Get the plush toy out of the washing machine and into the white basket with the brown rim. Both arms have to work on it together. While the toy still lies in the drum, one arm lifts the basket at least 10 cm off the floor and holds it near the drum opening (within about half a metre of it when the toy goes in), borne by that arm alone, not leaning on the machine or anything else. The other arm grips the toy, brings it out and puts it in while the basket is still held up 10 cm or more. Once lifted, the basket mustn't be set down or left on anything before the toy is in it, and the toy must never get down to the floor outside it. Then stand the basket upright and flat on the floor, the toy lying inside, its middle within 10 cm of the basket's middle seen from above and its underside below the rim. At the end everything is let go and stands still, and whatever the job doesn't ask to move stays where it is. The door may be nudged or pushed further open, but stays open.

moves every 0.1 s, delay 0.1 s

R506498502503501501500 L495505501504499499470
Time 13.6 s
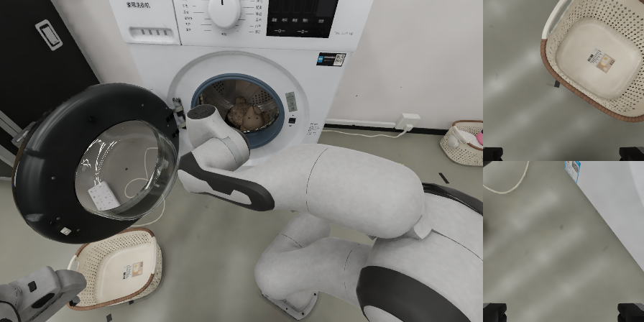C552 R473650346499600499569502572078e558572264 L388654252503600497567500574078e471571174

R512496503507503503500 L490509503509499498470
R526491509513507506500 L477524506511497495485
R539487514518511508500 L468539508512496491507
R547483520523516510500 L459554512511495488500
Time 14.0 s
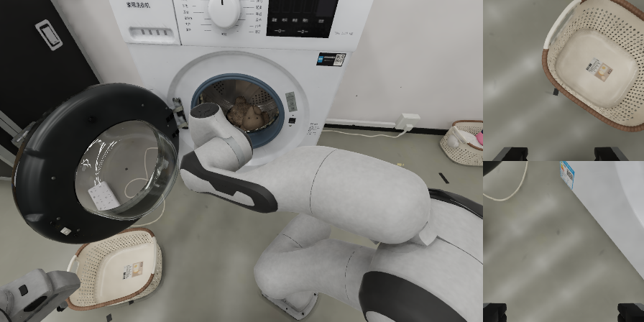C552 R476647350495600506572499569078e560575260 L382656253503600507565493575048e467570176

R548480524527519511500 L452564516509494487500
R540478529529522511500 L452564518507494488500
R532478532529523510500 L453560520505495490500
R523478534528524509500 L459549519504496492500
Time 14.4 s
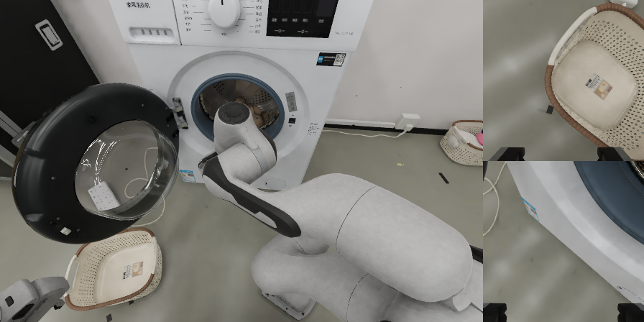C552 R488639361486593534585493552078e561582246 L370672255511598519559478578048e452566186

R516477536528524508500 L465540517503496494500
R512475537528523507500 L474528513502497496500
R511473537528523507500 L482519510502498497500
R510472536526522507500 L489511507
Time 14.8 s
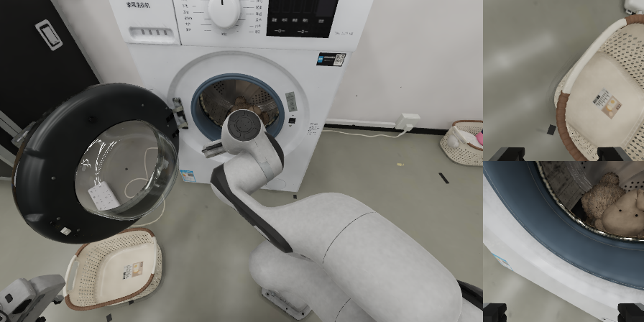C552 R491629372488577563596492528078e552585238 L361682258515597521555474580048e439565197

R510472535525521507500 L494506505
R509475533522518506500 L497505504
R507478531519515505500 L498504504
R506483528515512504500 L499505503
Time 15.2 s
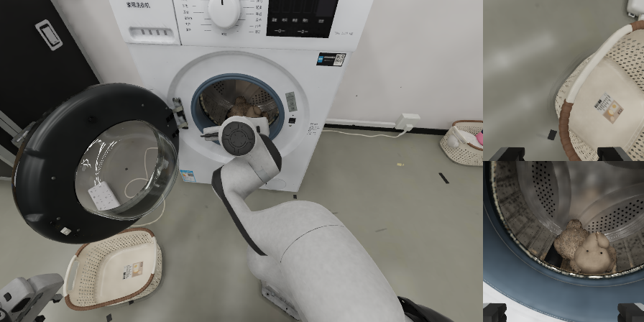C552 R494619381497557582600495507078e536585234 L360682258515597522554474580048e437565199

R504485525512510504500 L499505503
R501490520508507503500 L499505503
R499493516505505503500 L499505503
R497498512503502502500 L499505503
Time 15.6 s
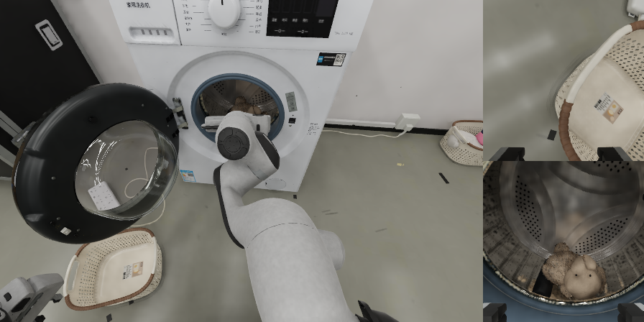C552 R495614387503548588600498498078e524585234 L360682259515596522554473580048e437565200

R496501509 L499505503
R496503507 L498505502
R497504506 L498503502
R497504506 L498502501
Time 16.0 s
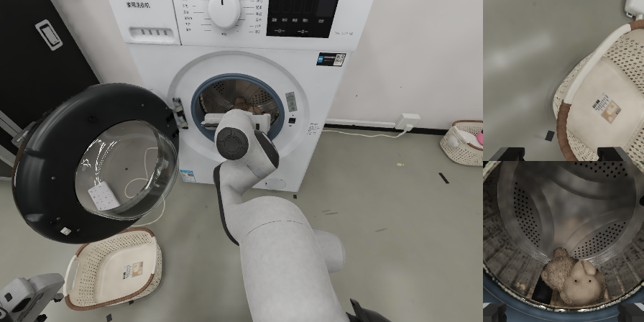C552 R495613387503546589600499497078e522585235 L360683259516596523554472579048e436565200

R497504506 L498501501
R497504506
R497504506
R497504506
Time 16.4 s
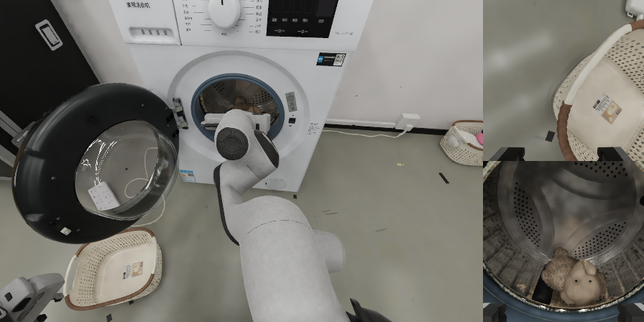C552 R495613387503546589600500497078e522585235 L360683259516596523554472579048e436565200

R498502505
R499501503
hold
hold
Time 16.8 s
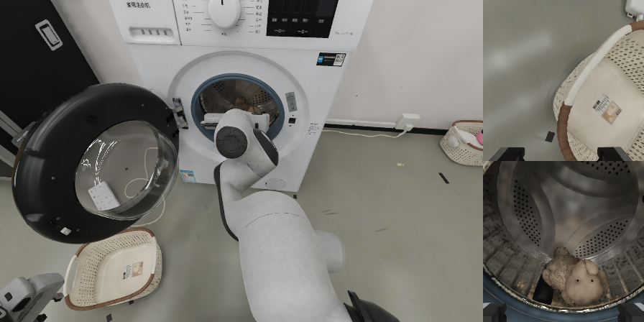C552 R495614389502547588600500497078e521584237 L360683259516596523554472579048e436565201

hold
hold
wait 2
R500504503499498500500 L501505501
R500509507499495500500 L501511503
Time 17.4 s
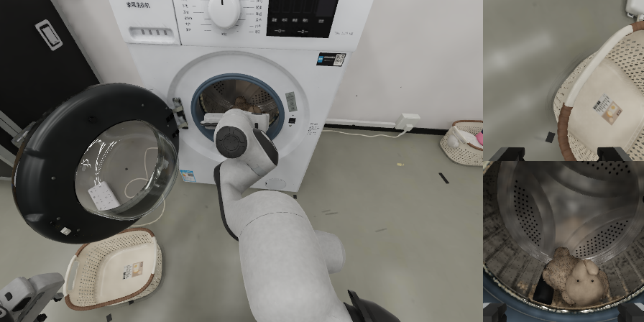C552 R494614389502547588600500498078e521583238 L360683259516596523554472579048e435565202

R500521517498489500500 L503524505500501500500
R502532525498483499500 L505535507
R505545536497480497500 L506540507
R507553544496479496500 L507541506
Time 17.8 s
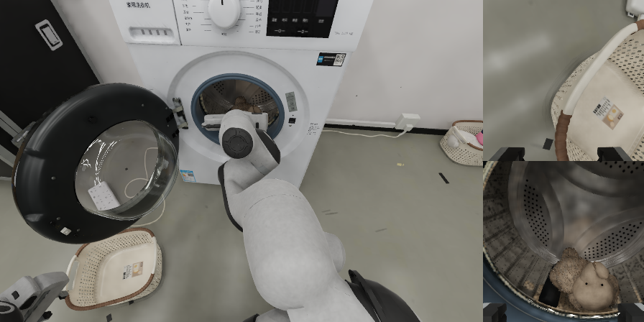C552 R493619393491546589600499510078e522577248 L360690262516596524554471579048e432566206

R509555551496482494500 L507535505
R509552557497485492500 L506528504
R509542559498490490500 L505518504
R507533557499494490500 L503510504500501500500
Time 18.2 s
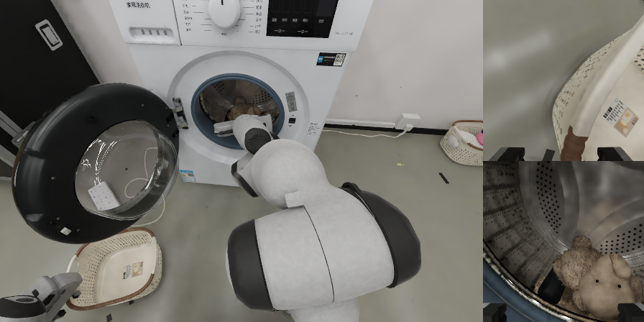C552 R496635407481550585597494525078e521567272 L362701263516596522555472579048e427568213

R506521549499498491500 L502503503
R506513540500501492500 L501500503
R505506529500502493500 L501498503
R506504521499503493500 L501499503
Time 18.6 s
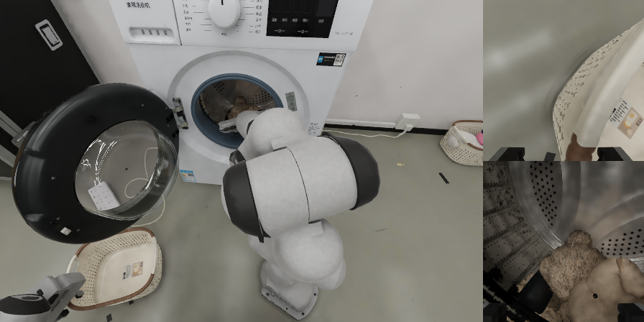C552 R498641421484552584596488525078e518566291 L362702263516596522555472579048e426569215

R506503513499503494500 L502499502
R506503508498502494500 L502499502
R504503504498501495500 L502499502
R504503502498501496500 L502499502
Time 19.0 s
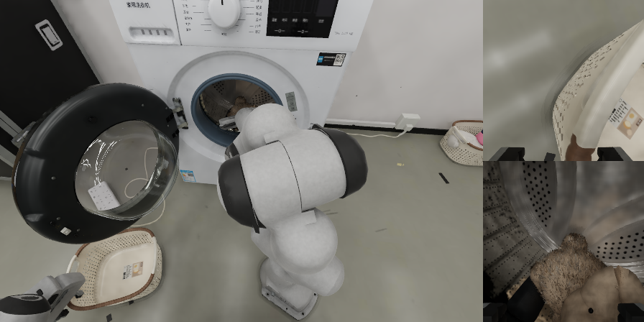C552 R498641423487552584596486524078e517566293 L362702263516596522555472579048e426569215

R504503501499501496500 L502499502
R504504501499501496500 L502499502
R504503501499500496500
R504503501499500496500
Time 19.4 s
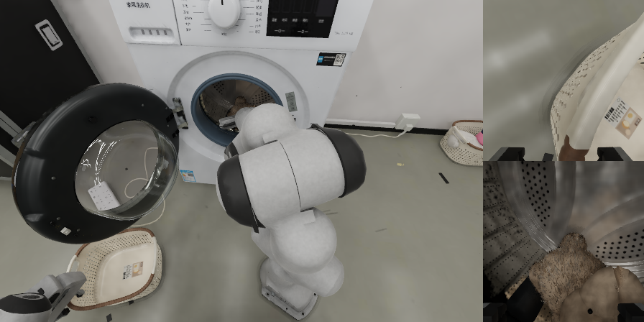C552 R498642424487552584596486523078e516566294 L362702264516596522556472578048e426569215

R504502500499500496500 L499499498
R504502500499500496500 L499499498
R504502500499500496500 L499499498
R504502500499500496500
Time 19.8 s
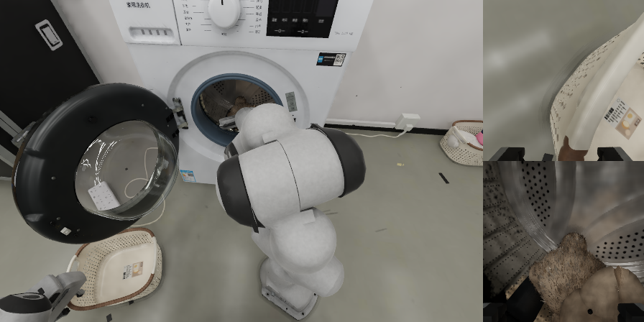C552 R498642424487552584596486523078e516566294 L362702264516596523555472579048e426569215

R504502500499500496500
R503503500499500497500
R500502499
R498502499
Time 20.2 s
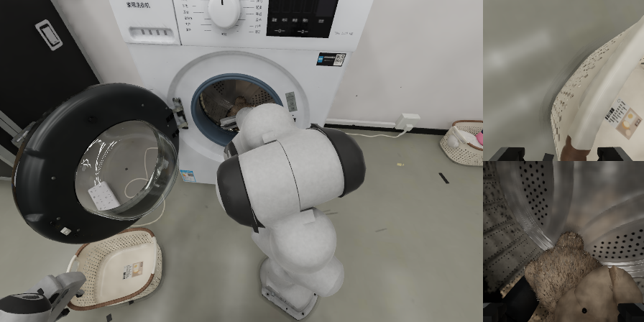C552 R500642424489553584596484523078e516566294 L362702263516596523555472579048e426569215

R498502499
R498501499
R498501499
R498501499
R498501499
R498501499
R498501499
R498501499
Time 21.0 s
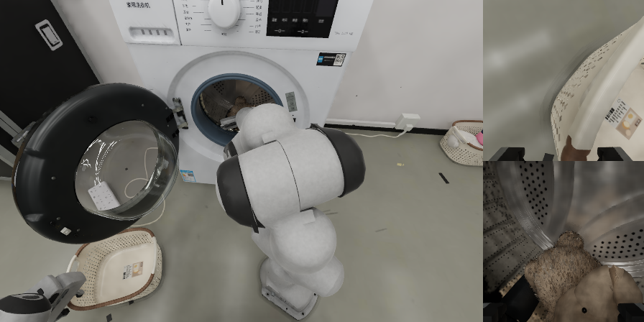C552 R499642424489553584596483523078e516566294 L362702263516596523555472579048e426569215

hold
hold
hold
hold
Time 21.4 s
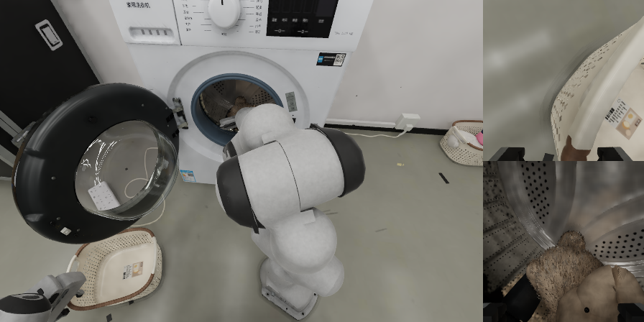C552 R499642424489553584596483523078e516566294 L362702263516596523555472579048e426569215

R503499506500502499500 L501499500500500500460
R506497511500504498500 L501499500500500500460
R508495517501505497500 L501500500500500500468
R511494520501506496500 L501500499500500500489
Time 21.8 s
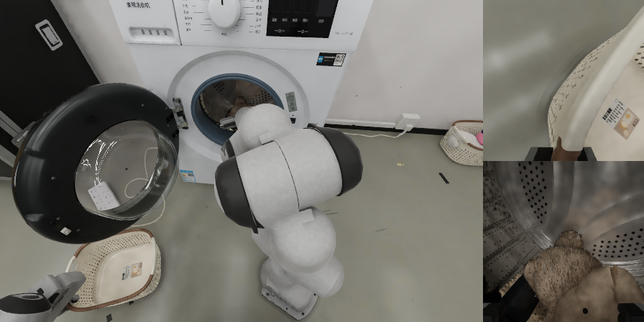C552 R499642425491553584596482521078e515567295 L362701264516596523555472578008e426569215

R513493522501507495500 L501500499499500500492
R515493522500507495500 L501500499499500500492
R516493521499509494500 L501500499499500500492
R517494521499510493500
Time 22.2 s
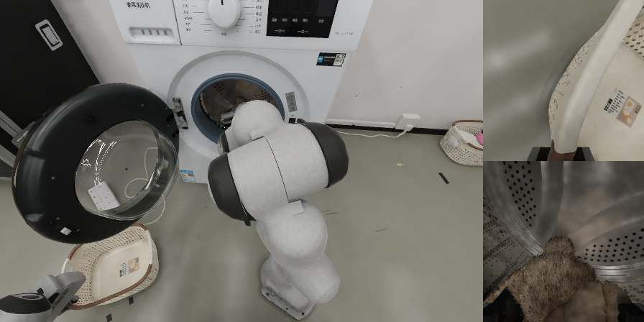C552 R502641432497554584597481516078e511568298 L362701264516596523555472579007e426569215

R517496519497511492500 L503497498499501500492
R518498518496512492500 L504493496499502500492
R517501515495512493500 L511483492500506500492
R516502513495512494500 L517473489500508500492
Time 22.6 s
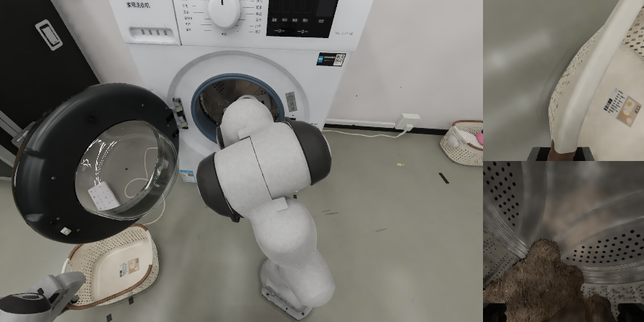C552 R505640438505558582597477510078e506570300 L362701263516596522557473577007e427568213

R515505510495512497500 L532463484500514499492
R515507507495511498500 L545456479501519499492
R514508505495510499500 L562463483501521499492
R513508503495509500500 L574472489502521500492
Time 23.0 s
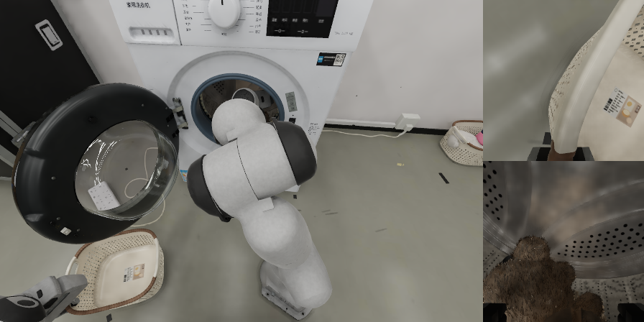C552 R507641440511563577597476505078e502571301 L371692260521596517570473566007e435566204

R512508502496509501500 L582483500502518501492
R511509502497508502500 L584491510501515501492
R510509501497507503500 L581494519500509501492
R509510500497507503500 L576493525500503501492
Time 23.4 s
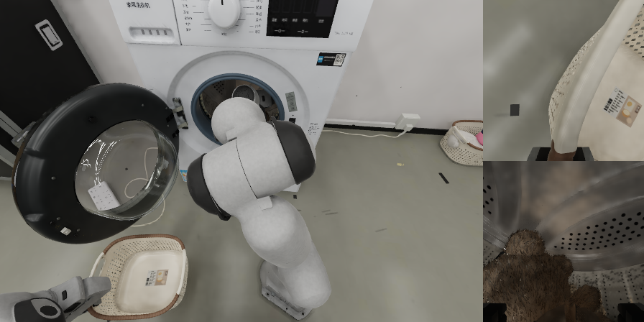C552 R509643441513566574598479502078e502571301 L394689263524596514580472553007e447565193

R508510500497506504500 L572491531501498501492
R507510500497505505500 L570490535502495500492
R507510500497504506500 L569488537503492500492
R507510501497504507500 L568487537503490500492
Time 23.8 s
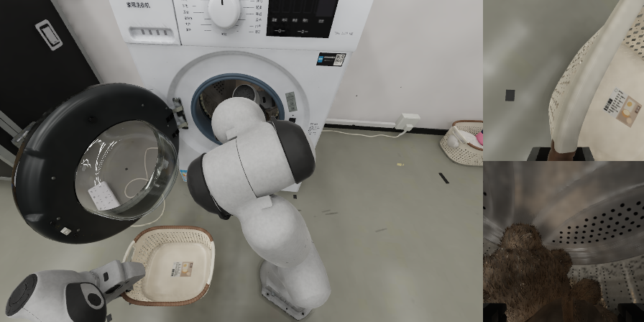C552 R509644440513569572598481500078e503571302 L414687273523597513580474554007e452565188

R506511500497504509500 L567485538502488499492
R505512500497503509500 L566483538502486499492
R504512499497503509500 L564480540502485499492
R503513499497502510500 L562477544503485499492
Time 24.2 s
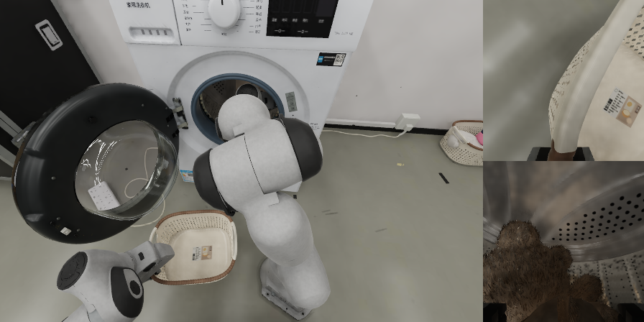C552 R510645441510570570599487499078e506570303 L434684284520597515575475562007e455565187

R502512499498502509500 L559473550503485498492
R502512498498502508500 L557472554503485497492
R501510498499502506500 L551472558502486497492
R500509498499501504500 L546474561501487497492
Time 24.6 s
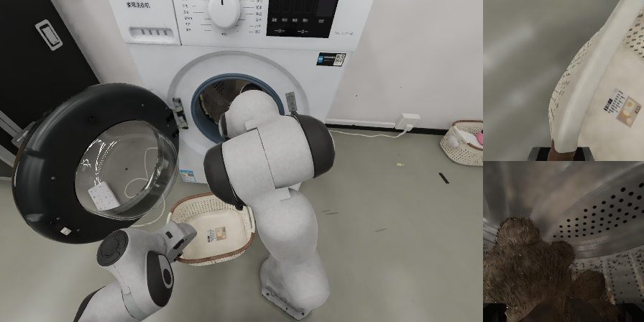C552 R511647441506572569600492499078e510569304 L450675296516597520566474571007e458566188

R500508498499501503500 L537478560500490497492
R500507498 L527482558500493497492
R500507498 L518486551499495498492
R500507498 L512489545499496498492
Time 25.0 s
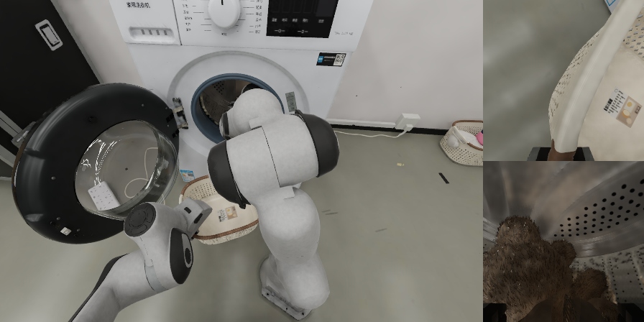C552 R511647441506572569600493499078e511569305 L460668310516596523560472575007e458565195

R500507498 L508492535498497498492
R500507498 L507494527498497498492
R500507498 L505496519
R500506498 L503497513
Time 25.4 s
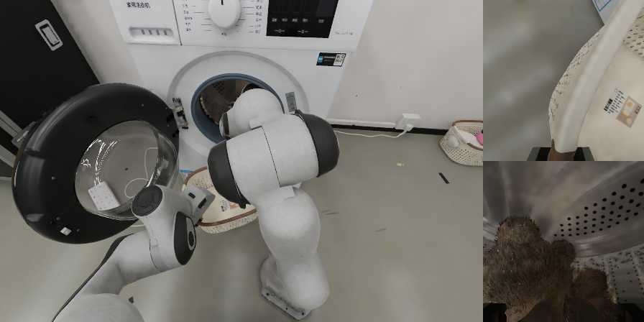C552 R511647441505572569600494499078e511569305 L462666317517596522558472576007e456565201

R500505498 L502498510
R500505498 L502498509
R499504498 L502498509
R499504498 L502498509
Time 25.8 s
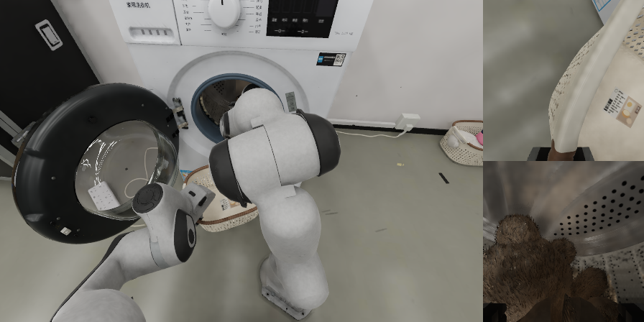C552 R511648441505573569600495498078e512569305 L462666318517596522558472576007e456565202

R499504497 L502498509
R499504497 L502498509
R500504497 L502498508
R500504497 L502499506
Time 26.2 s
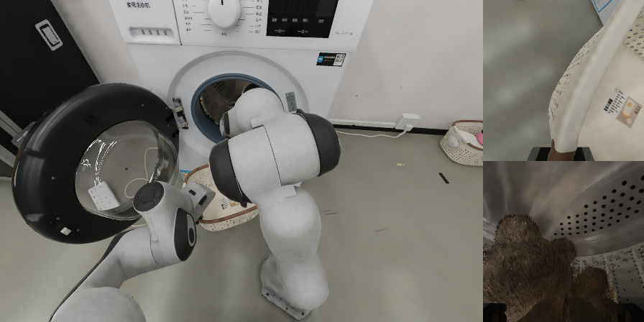C552 R511648441505573569600495498078e512569305 L462666319517596522557473577007e455565202

R499504497 L501500504
R499504497
R500504497
R499504497
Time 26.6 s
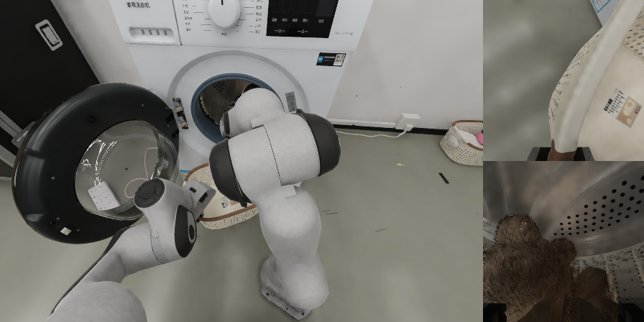C552 R511648441505573569600495498078e512569305 L462666320517596522557472577007e455565204

R499504497
R500504497
R499504497500501500460
R499504497500501500460
R499504497500501500460
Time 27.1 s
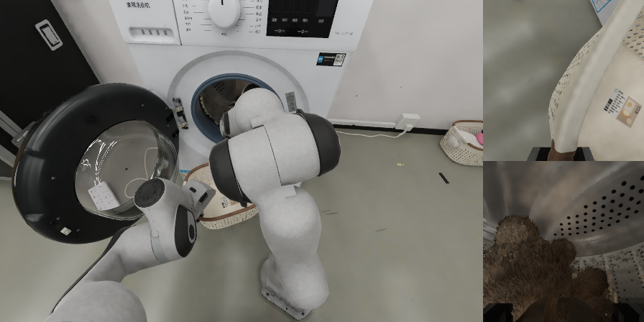C552 R511647441505572569600495498067e512569305 L463666320517596522557473577007e455565204

R499505497500500500460
R499505497500500500460
R499505497500500500460
R497503497501501500490
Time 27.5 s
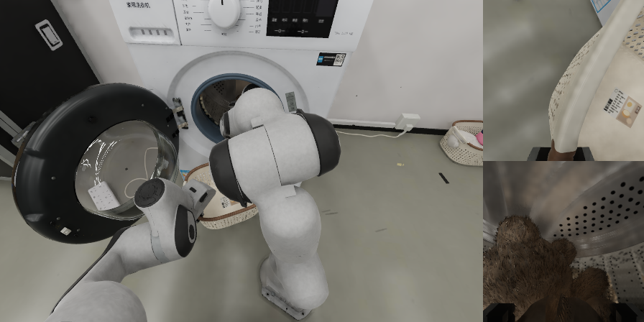C552 R511647441505572569600495498066e512569305 L463666320517596522557473577007e455565204

R495502498
R489496499505502499490
R483491501508503499490
R478487501510503499490
R475486501510504499490
R477487500509504498490
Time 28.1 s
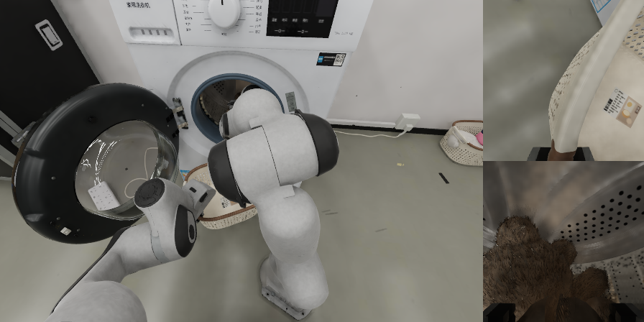C552 R509644442505568574600497496065e510569305 L463666320517596522557473577007e455565204

R481490499507503498490
R489493499505503496490
R498495499503503496490
R502495499503503496490
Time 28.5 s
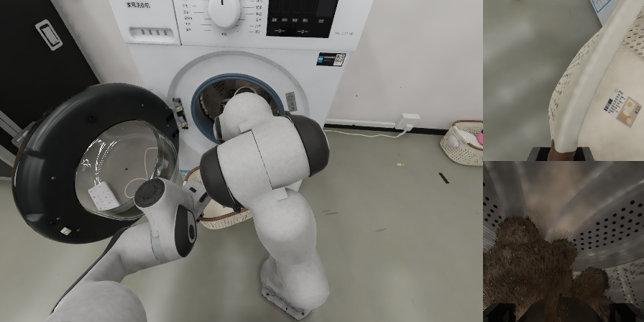C552 R503643442503565576600499496065e507570304 L463666320517596522557473577007e455565204

R504495499502503496490
R504495500502503496490
R504495500502503496490
R505495500502503496490
R505495500502503496490
R505495500502503496490
R505495500502503496490
R505495500502503496490
R504495500502503495490
R504496500502503496490
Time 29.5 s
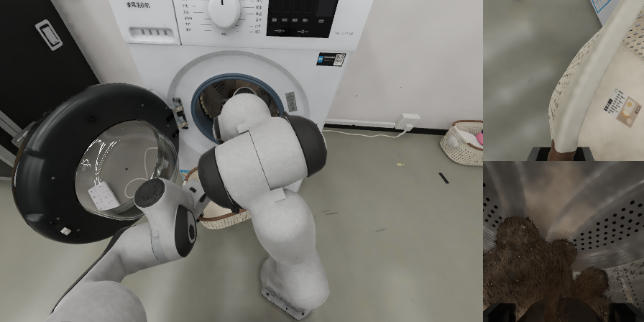C552 R503643442505564576600499495065e506570304 L463666320517596522557473577007e455565204

R503496500502502496490
R503497500501502498490
R503497500
R503497500
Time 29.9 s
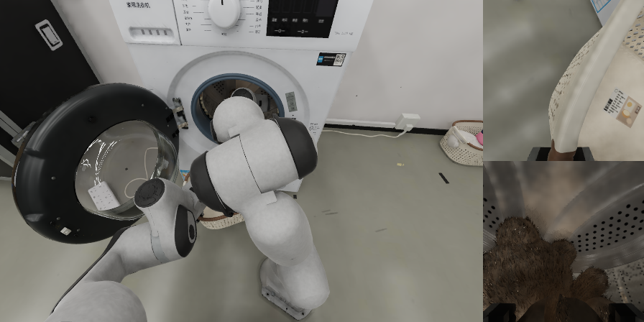C552 R503643442507563577600496494065e503571303 L463666320517596522557473577007e455565204

R503497500
R503497500
R502497500
R502498499
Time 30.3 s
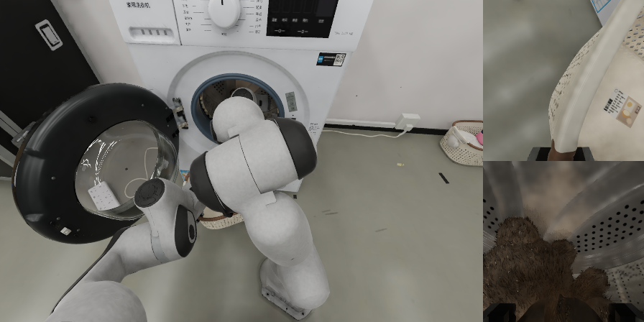C552 R504642442507563577600497493065e503571303 L463666320517596522557473577007e455565204

hold
hold
hold
hold
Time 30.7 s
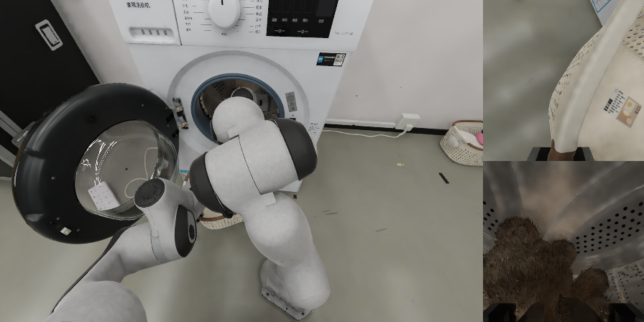C552 R504642442508563577600496493065e503571302 L463666320517596522557473577007e455565204

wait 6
R496496498503500501490
R493492495506501502490
R490479488512502506490
R487468482517503508490
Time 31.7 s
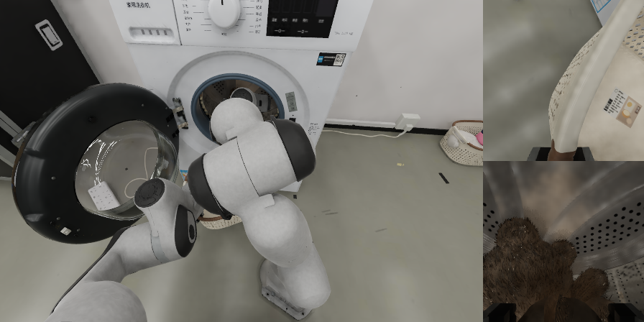C552 R503640441507560579600499492064e502571300 L463666320517596522557473577007e455565204

R489463477517503510490
R491463474515503511490
R493468472512502511490
R495475470509502511490
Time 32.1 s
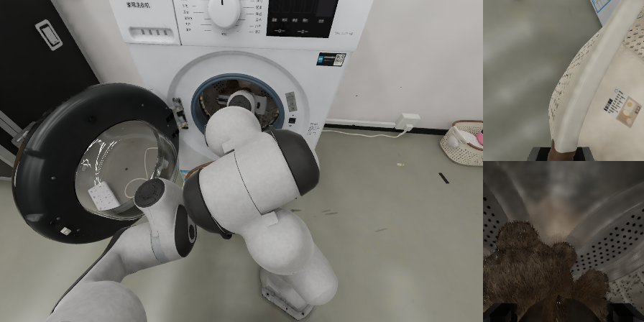C552 R499628434504548588599512489063e503570291 L463666320517596522557473577007e455565204

R496484464506502511490
R495489459503502510490
R494492450501502509490
R493493443499502508490
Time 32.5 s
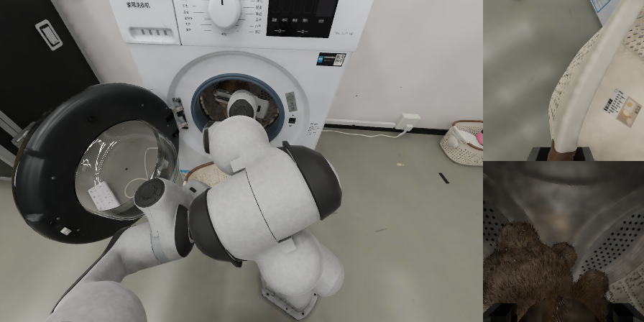C552 R498621424500543590596525488062e507570279 L463666320517596522557473577007e455565204

R494493435496501506490
R496493430493500503490
R499491430491498499490
R502490432489497496490
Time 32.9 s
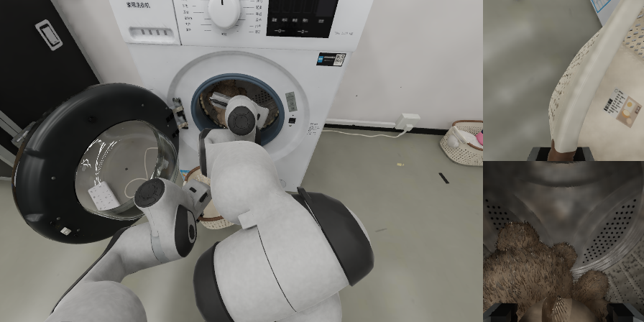C552 R495617406496548588594531487062e512574258 L463666320517596522557473577007e455565204

R506490436488494493490
R508490440487492491490
R510489443486487487490
R511488446485483484490
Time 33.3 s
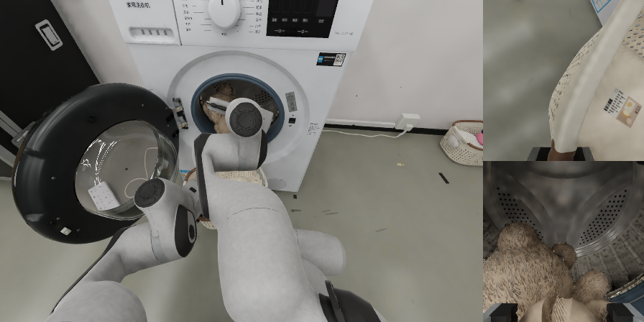C552 R496610388491559580596528490062e518586236 L463666320517596522557473577007e455565204

R512486449485476481490
R513484451484471480490
R513482459485466480490
R515481467486464480490
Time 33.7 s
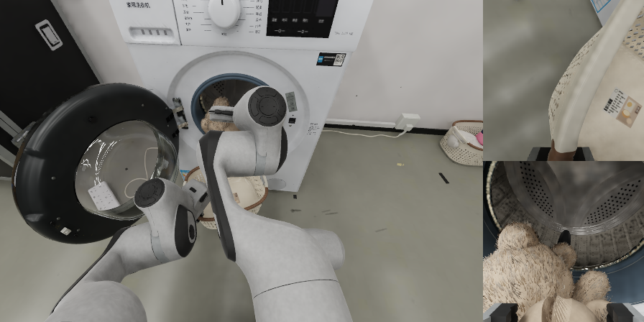C552 R499604370481572567598515513062e530596224 L463666320517596522557473577007e455565204

R519483477487462480490
R522486484487462479490
R524493490488462479490e532474525
R524499496489462478490
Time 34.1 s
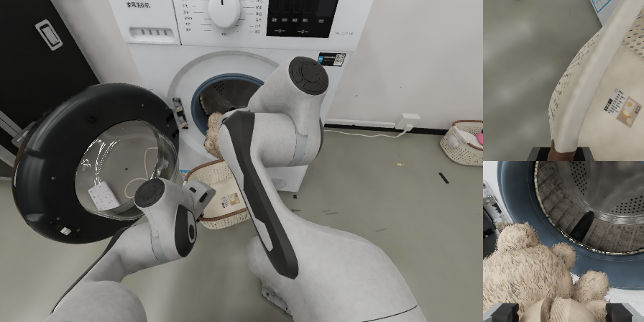C552 R505599359469582549587505548060e544597224 L463666320517596522557473577007e455565204

R516515502490461478490
R509528505490461478490
R492550507492462479490
R480565506494463481490
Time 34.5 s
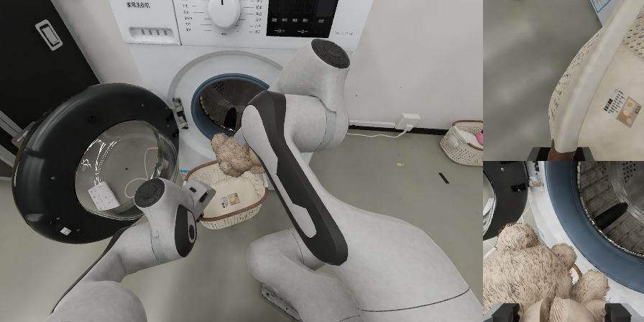C552 R507606355466590527559498581060e554593230 L463666320517596522557473577007e455565204

R471576506497467484490
R469581504499470487490
R471578505502475491490
R474573505503477494490
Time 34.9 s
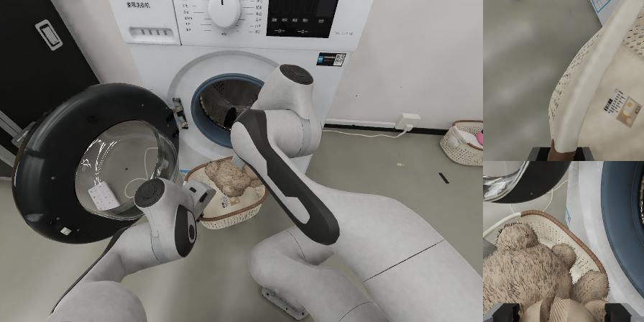C552 R498624354466593517536496593059e560590235 L462666320517596521557473578007e455565204

R478567504503479497490
R478567501501480500490 L504494505
R480561499500482502490 L504494505
R483551502501484505490 L501498502
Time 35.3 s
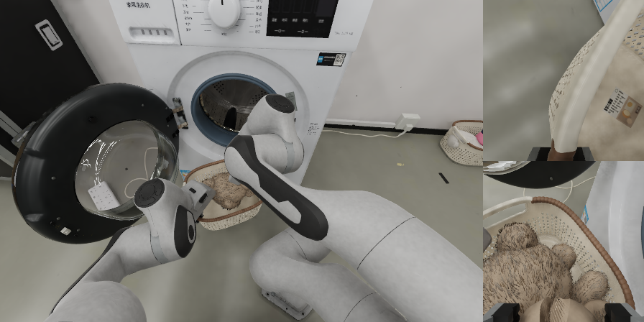C552 R491640353461591512518494598059e566589240 L463665320517596521557473577007e455565204

R490539505501487505490e510485527 L498503498
R494531506501489504490 L497505497
R497524507500492502490 L497505497
R498520506500493501490 L497505497
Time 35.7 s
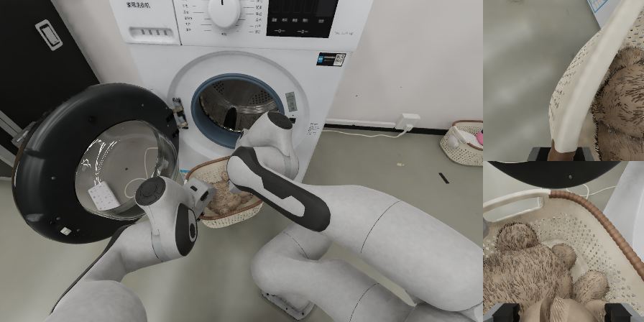C552 R488648352453588508509496600059e571588245 L463665321517596522558472577007e455565204

R499517506501495499490 L497505497
R500515506501496497490 L497504497
R501513506501497497490 L497504497
R501512507501497496490 L497503498
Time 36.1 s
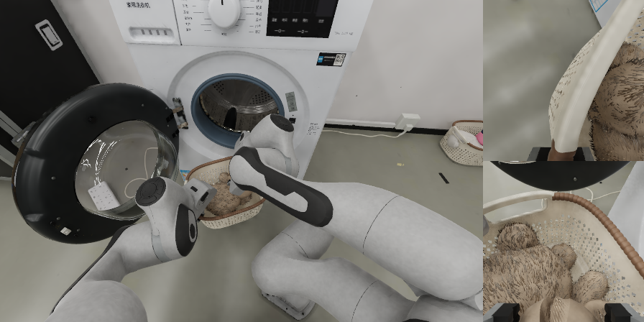C552 R488650352451587506507496600059e572588247 L463665320517596521558473577007e455565204

R501511507501497497490 L497503499
R501511507501497497490 L497502499
R501511507501497496490 L497502499
R501511507501497496490 L497502499
R501511507501497496490 L497502499
R501511507501497496490 L497502499
R501511507501497496490 L497502499
R501511507501498496490 L497502499
R501510507501498496490 L498501499
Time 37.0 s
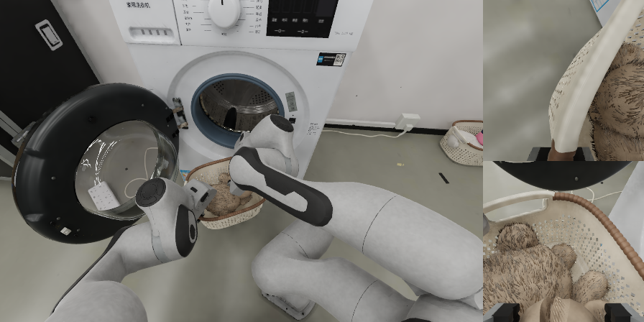C552 R488651352451587506505496600059e572587247 L463666320517596522557473577007e455565204

R501508506501499497490
R501506505
R501504505
R501503504
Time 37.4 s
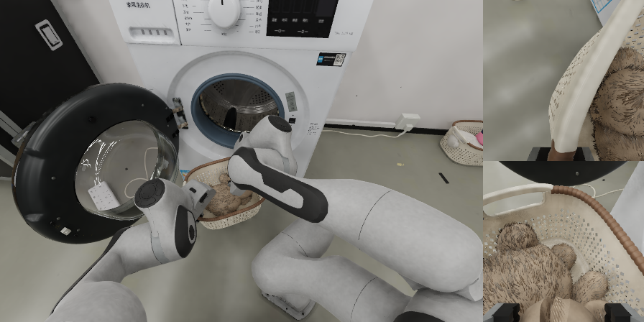C552 R488652353452588506504496600059e571586248 L462666320517596522557473577007e455565204

R501502504
R501503504
R501503504
R501503504
R501503504
R501503504
R501502504
R501502503
R501501502
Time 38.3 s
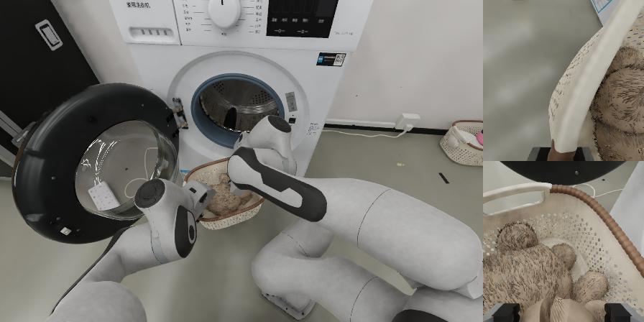C552 R488652353452588506504495600059e571585249 L462666320517596521557473577007e455565204

R501501502
R501501502
R501501502
R501501502
R501501502
R501501502
R501501502
R502501502
R502500502
R502500502
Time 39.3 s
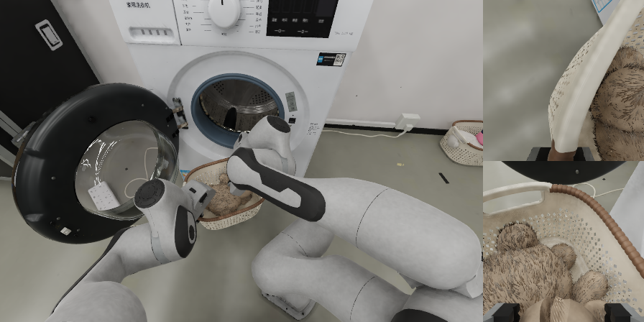C552 R488653353453588506504495600059e570585249 L462666320517596522557473578008e455565204

R502500502
R502500502
R502500502500501499519
R502500502500501499519
R502499501500500499518
hold
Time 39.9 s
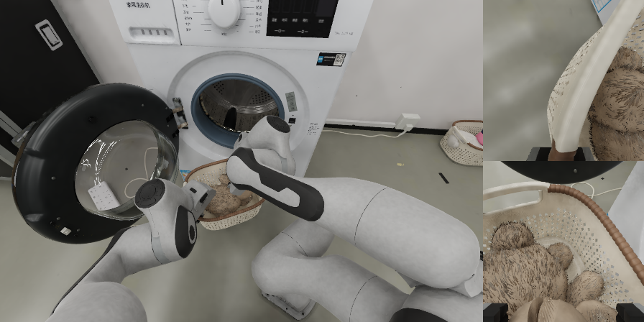C552 R488653354453588507504494600079e570585249 L463666320517596522557473577008e455565203

hold
R501498499 L499502501
R501497499 L499503501
R501497499 L499503501
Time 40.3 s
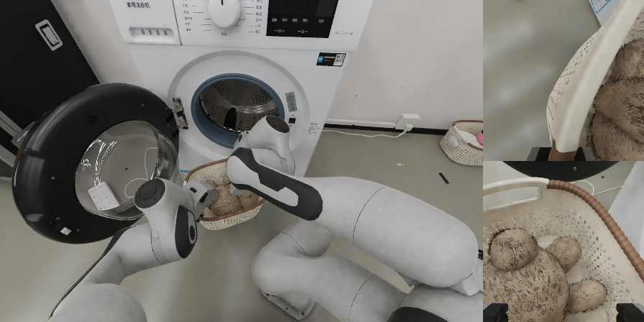C552 R488653354454588507504494600076e569584249 L463665320517596522557472577008e455565203

R503493501 L499503501
R505489503498499500500 L499503501
R509476507497498499500 L499503501
R512465509495497499500 L499503501
R511457507496497499500 L499508498
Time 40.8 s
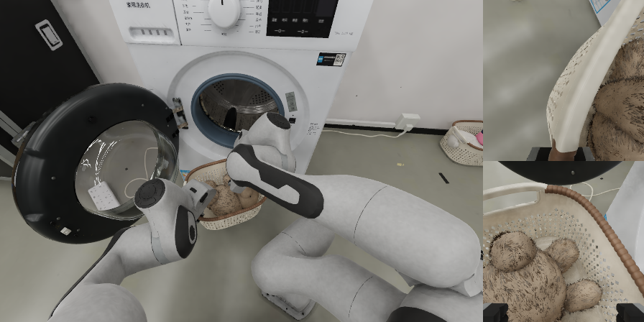C552 R488648355454588506503495600076e569584249 L463665320517596522557472577008e455565203

R510455504498499499500 L499512495500501500492
R506462498500500500500 L498527490500502500492
R503469492 L498539486
R502478489501502499500 L499551487501502500492
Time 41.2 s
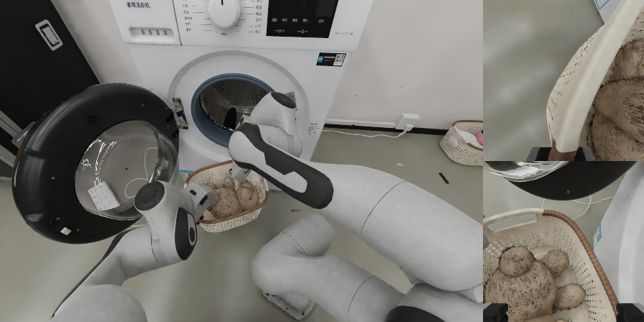C552 R489637358453588505502495600076e568584249 L462669317517596521558473577008e455565204

R502483487 L500557489
R503488487 L501557495
R505491487 L501554501
R506492488 L502548506
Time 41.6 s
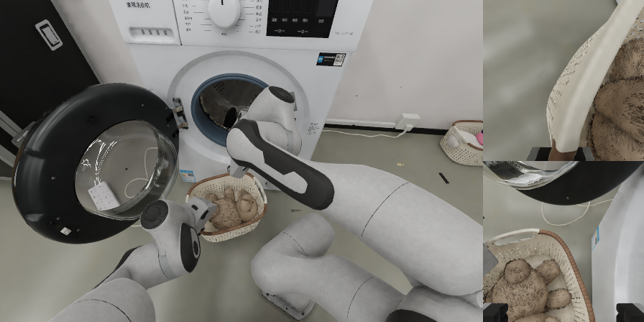C552 R488634357454588506502494600076e568584248 L462685314517596521559473576008e452566212

R507493489 L502543508
R507493489 L503536509501500500492
R507493489 L503531509
R507493489 L504524509
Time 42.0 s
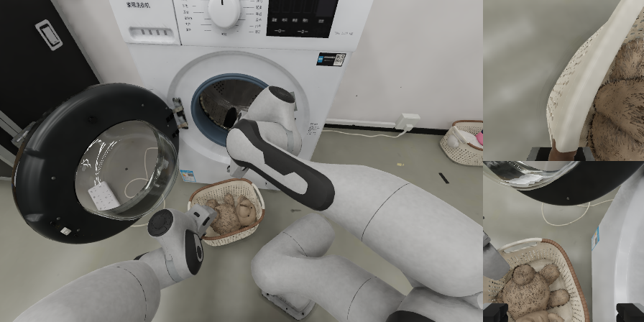C552 R488634357454588506502494600076e568584248 L461696314518596521558473577008e448568223

R507493489 L503520510502501501492
R506494491 L503515510
R505495494 L503511509
R504498496 L503507508
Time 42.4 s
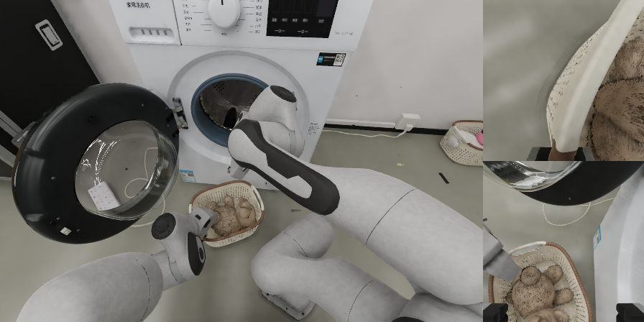C552 R489632355454588506503496600076e569586246 L461701315518596521557472577008e446570228

R503501498 L503505507
R502503499 L502504506
R502504499 L502504506
R502504499 L502505505
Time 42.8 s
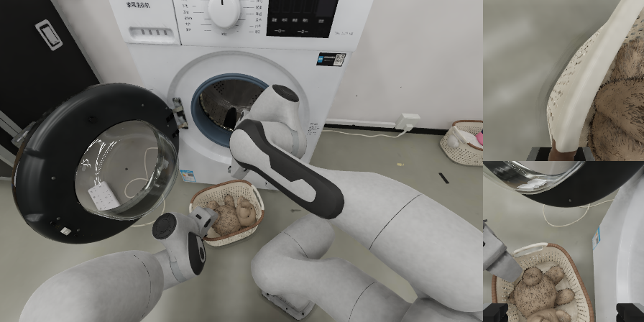C552 R489632355453588506504495600076e570587246 L461701316518596522558472577008e446571229

R501504499 L502505504
R501504499 L502504503
R501504499 L502504503
R501504499 L502504503
R501504499 L502504503
R501503499 L502504503
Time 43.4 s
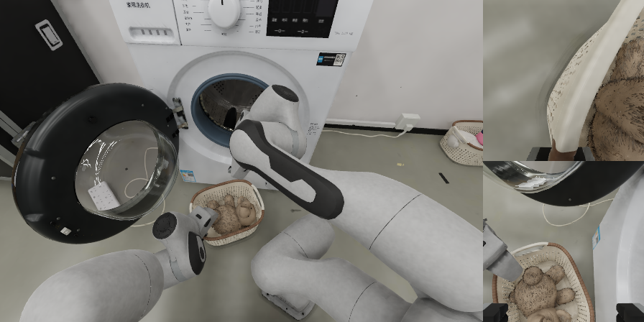C552 R489632354454589506504495600076e570587246 L461701316518596522558472577008e446571229

R501502500 L502504503
L502504502
L502503501
L502502501
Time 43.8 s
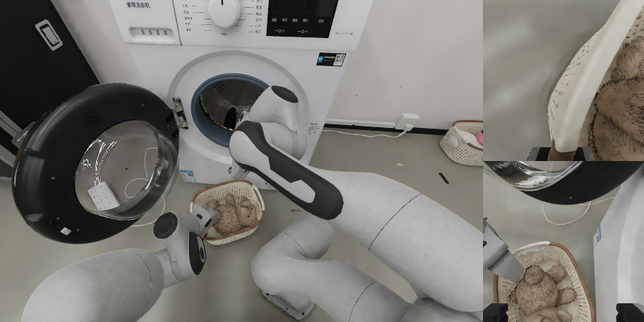C552 R490632354454589506503495600076e570587245 L461702317517596522559472575008e446571230

hold
hold
hold
hold
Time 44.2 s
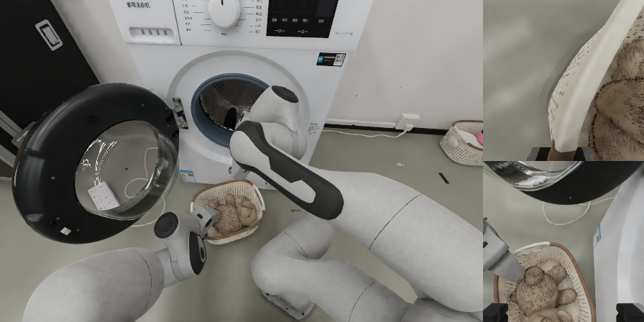C552 R490632354454589506504495600076e570587245 L461702317517596522559472575008e445571230

hold
hold
hold
hold
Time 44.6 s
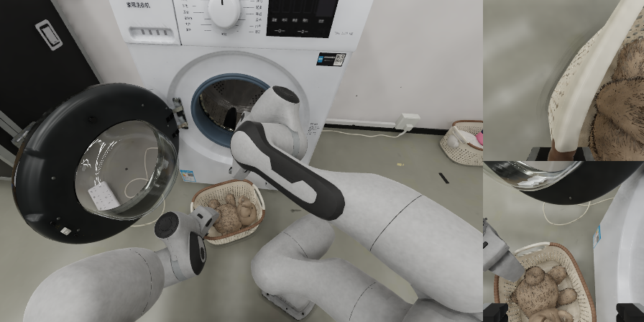C552 R490632354454589506504495600076e570587245 L462702317517596522559472576008e445571230

L500501499499499500525
L500501499499500500525
L500501499499500500522
L500502498
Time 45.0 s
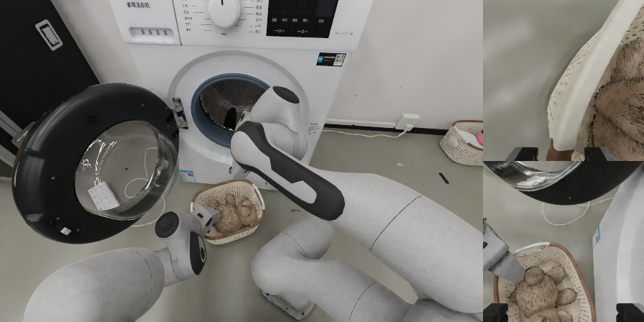C552 R490632354454588506504495600076e570587245 L462701317517596522558472576034e446571230

L499502497
L499502497
L499502497
L499502497
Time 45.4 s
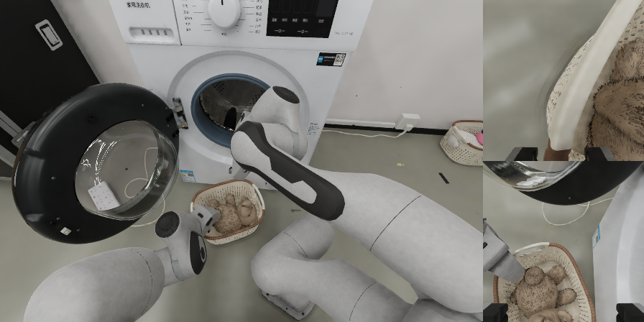C552 R490632354454588506504495600076e570587245 L462701317517596522558472576031e446571229

L499502497
L498496496
L497490494
L495476491
L492461488
L490454486
L489451484
L492460484
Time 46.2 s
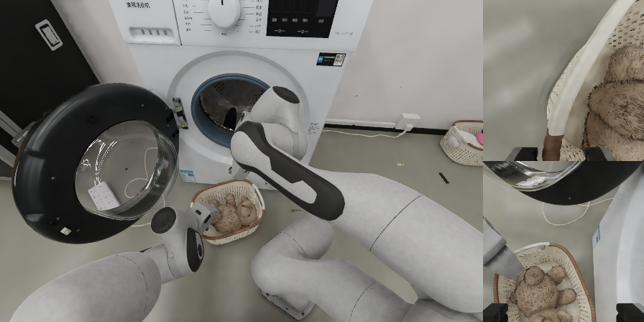C552 R490632354454588506504495600076e570587245 L460693317517596522558473576031e448569223

L493471482
L495485483
L495494484
L496498485
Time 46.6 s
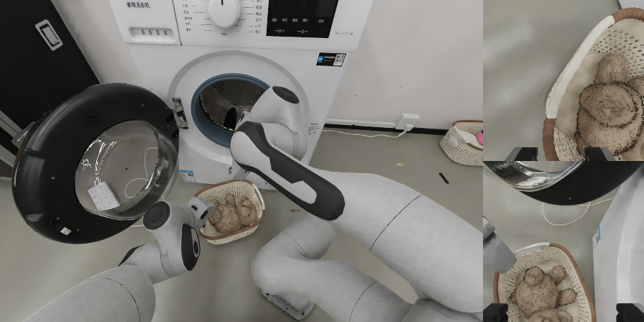C552 R490632354454588506504495600076e570587245 L460686316516596522559473576031e450566215

L496499486
L496498487
L496497488
L497497488
L497497488
L497497488
L497497488
L497497488
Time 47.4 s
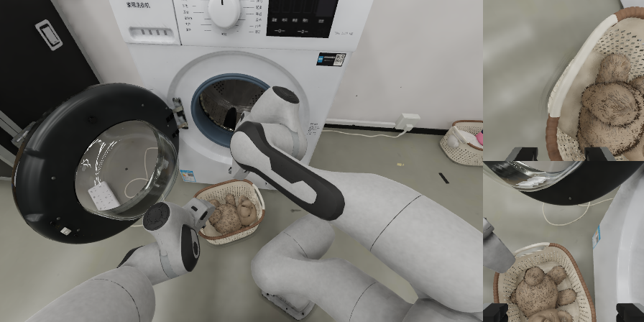C552 R490632354454588506504495600076e570587245 L460686316516596522558473577031e451566215

L497497489
L497496491
L499497494
L500498497
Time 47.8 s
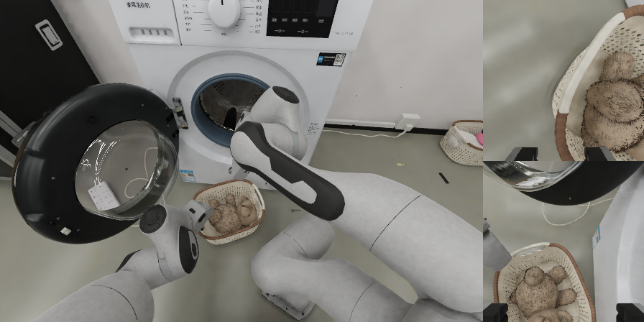C552 R490632354454588506504495600076e570587245 L459686313517596521558473577031e451566213

L501499498
hold
hold
hold
hold
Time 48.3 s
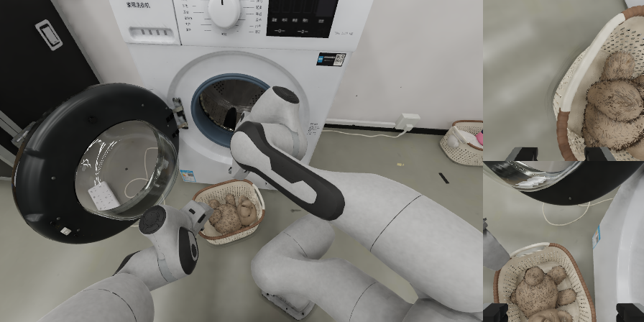C552 R490632354454588506504495600076e570587245 L459686313517596521558473576031e451566212

hold
hold
hold
hold
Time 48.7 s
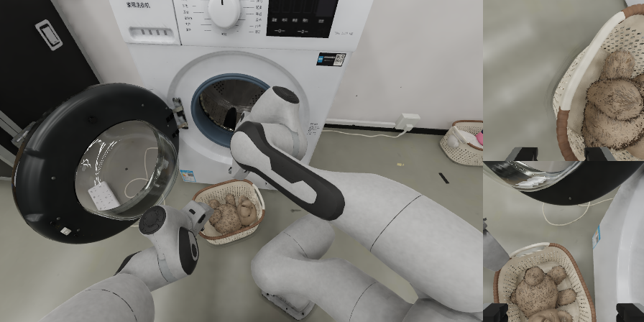C552 R490632354454588506504495600076e570587245 L459686313517596521559473576031e452566212

hold
hold
hold
hold
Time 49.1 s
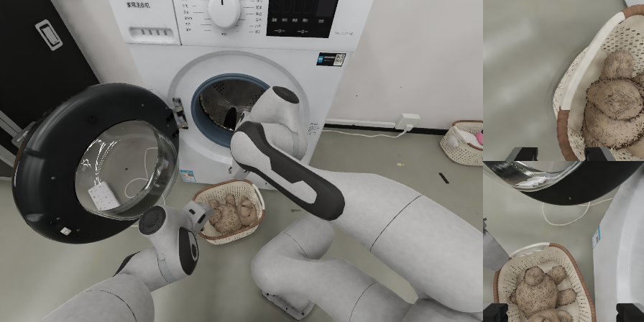C552 R490632354454588506504495600076e570587245 L459685313517596521559473576031e452566212

done
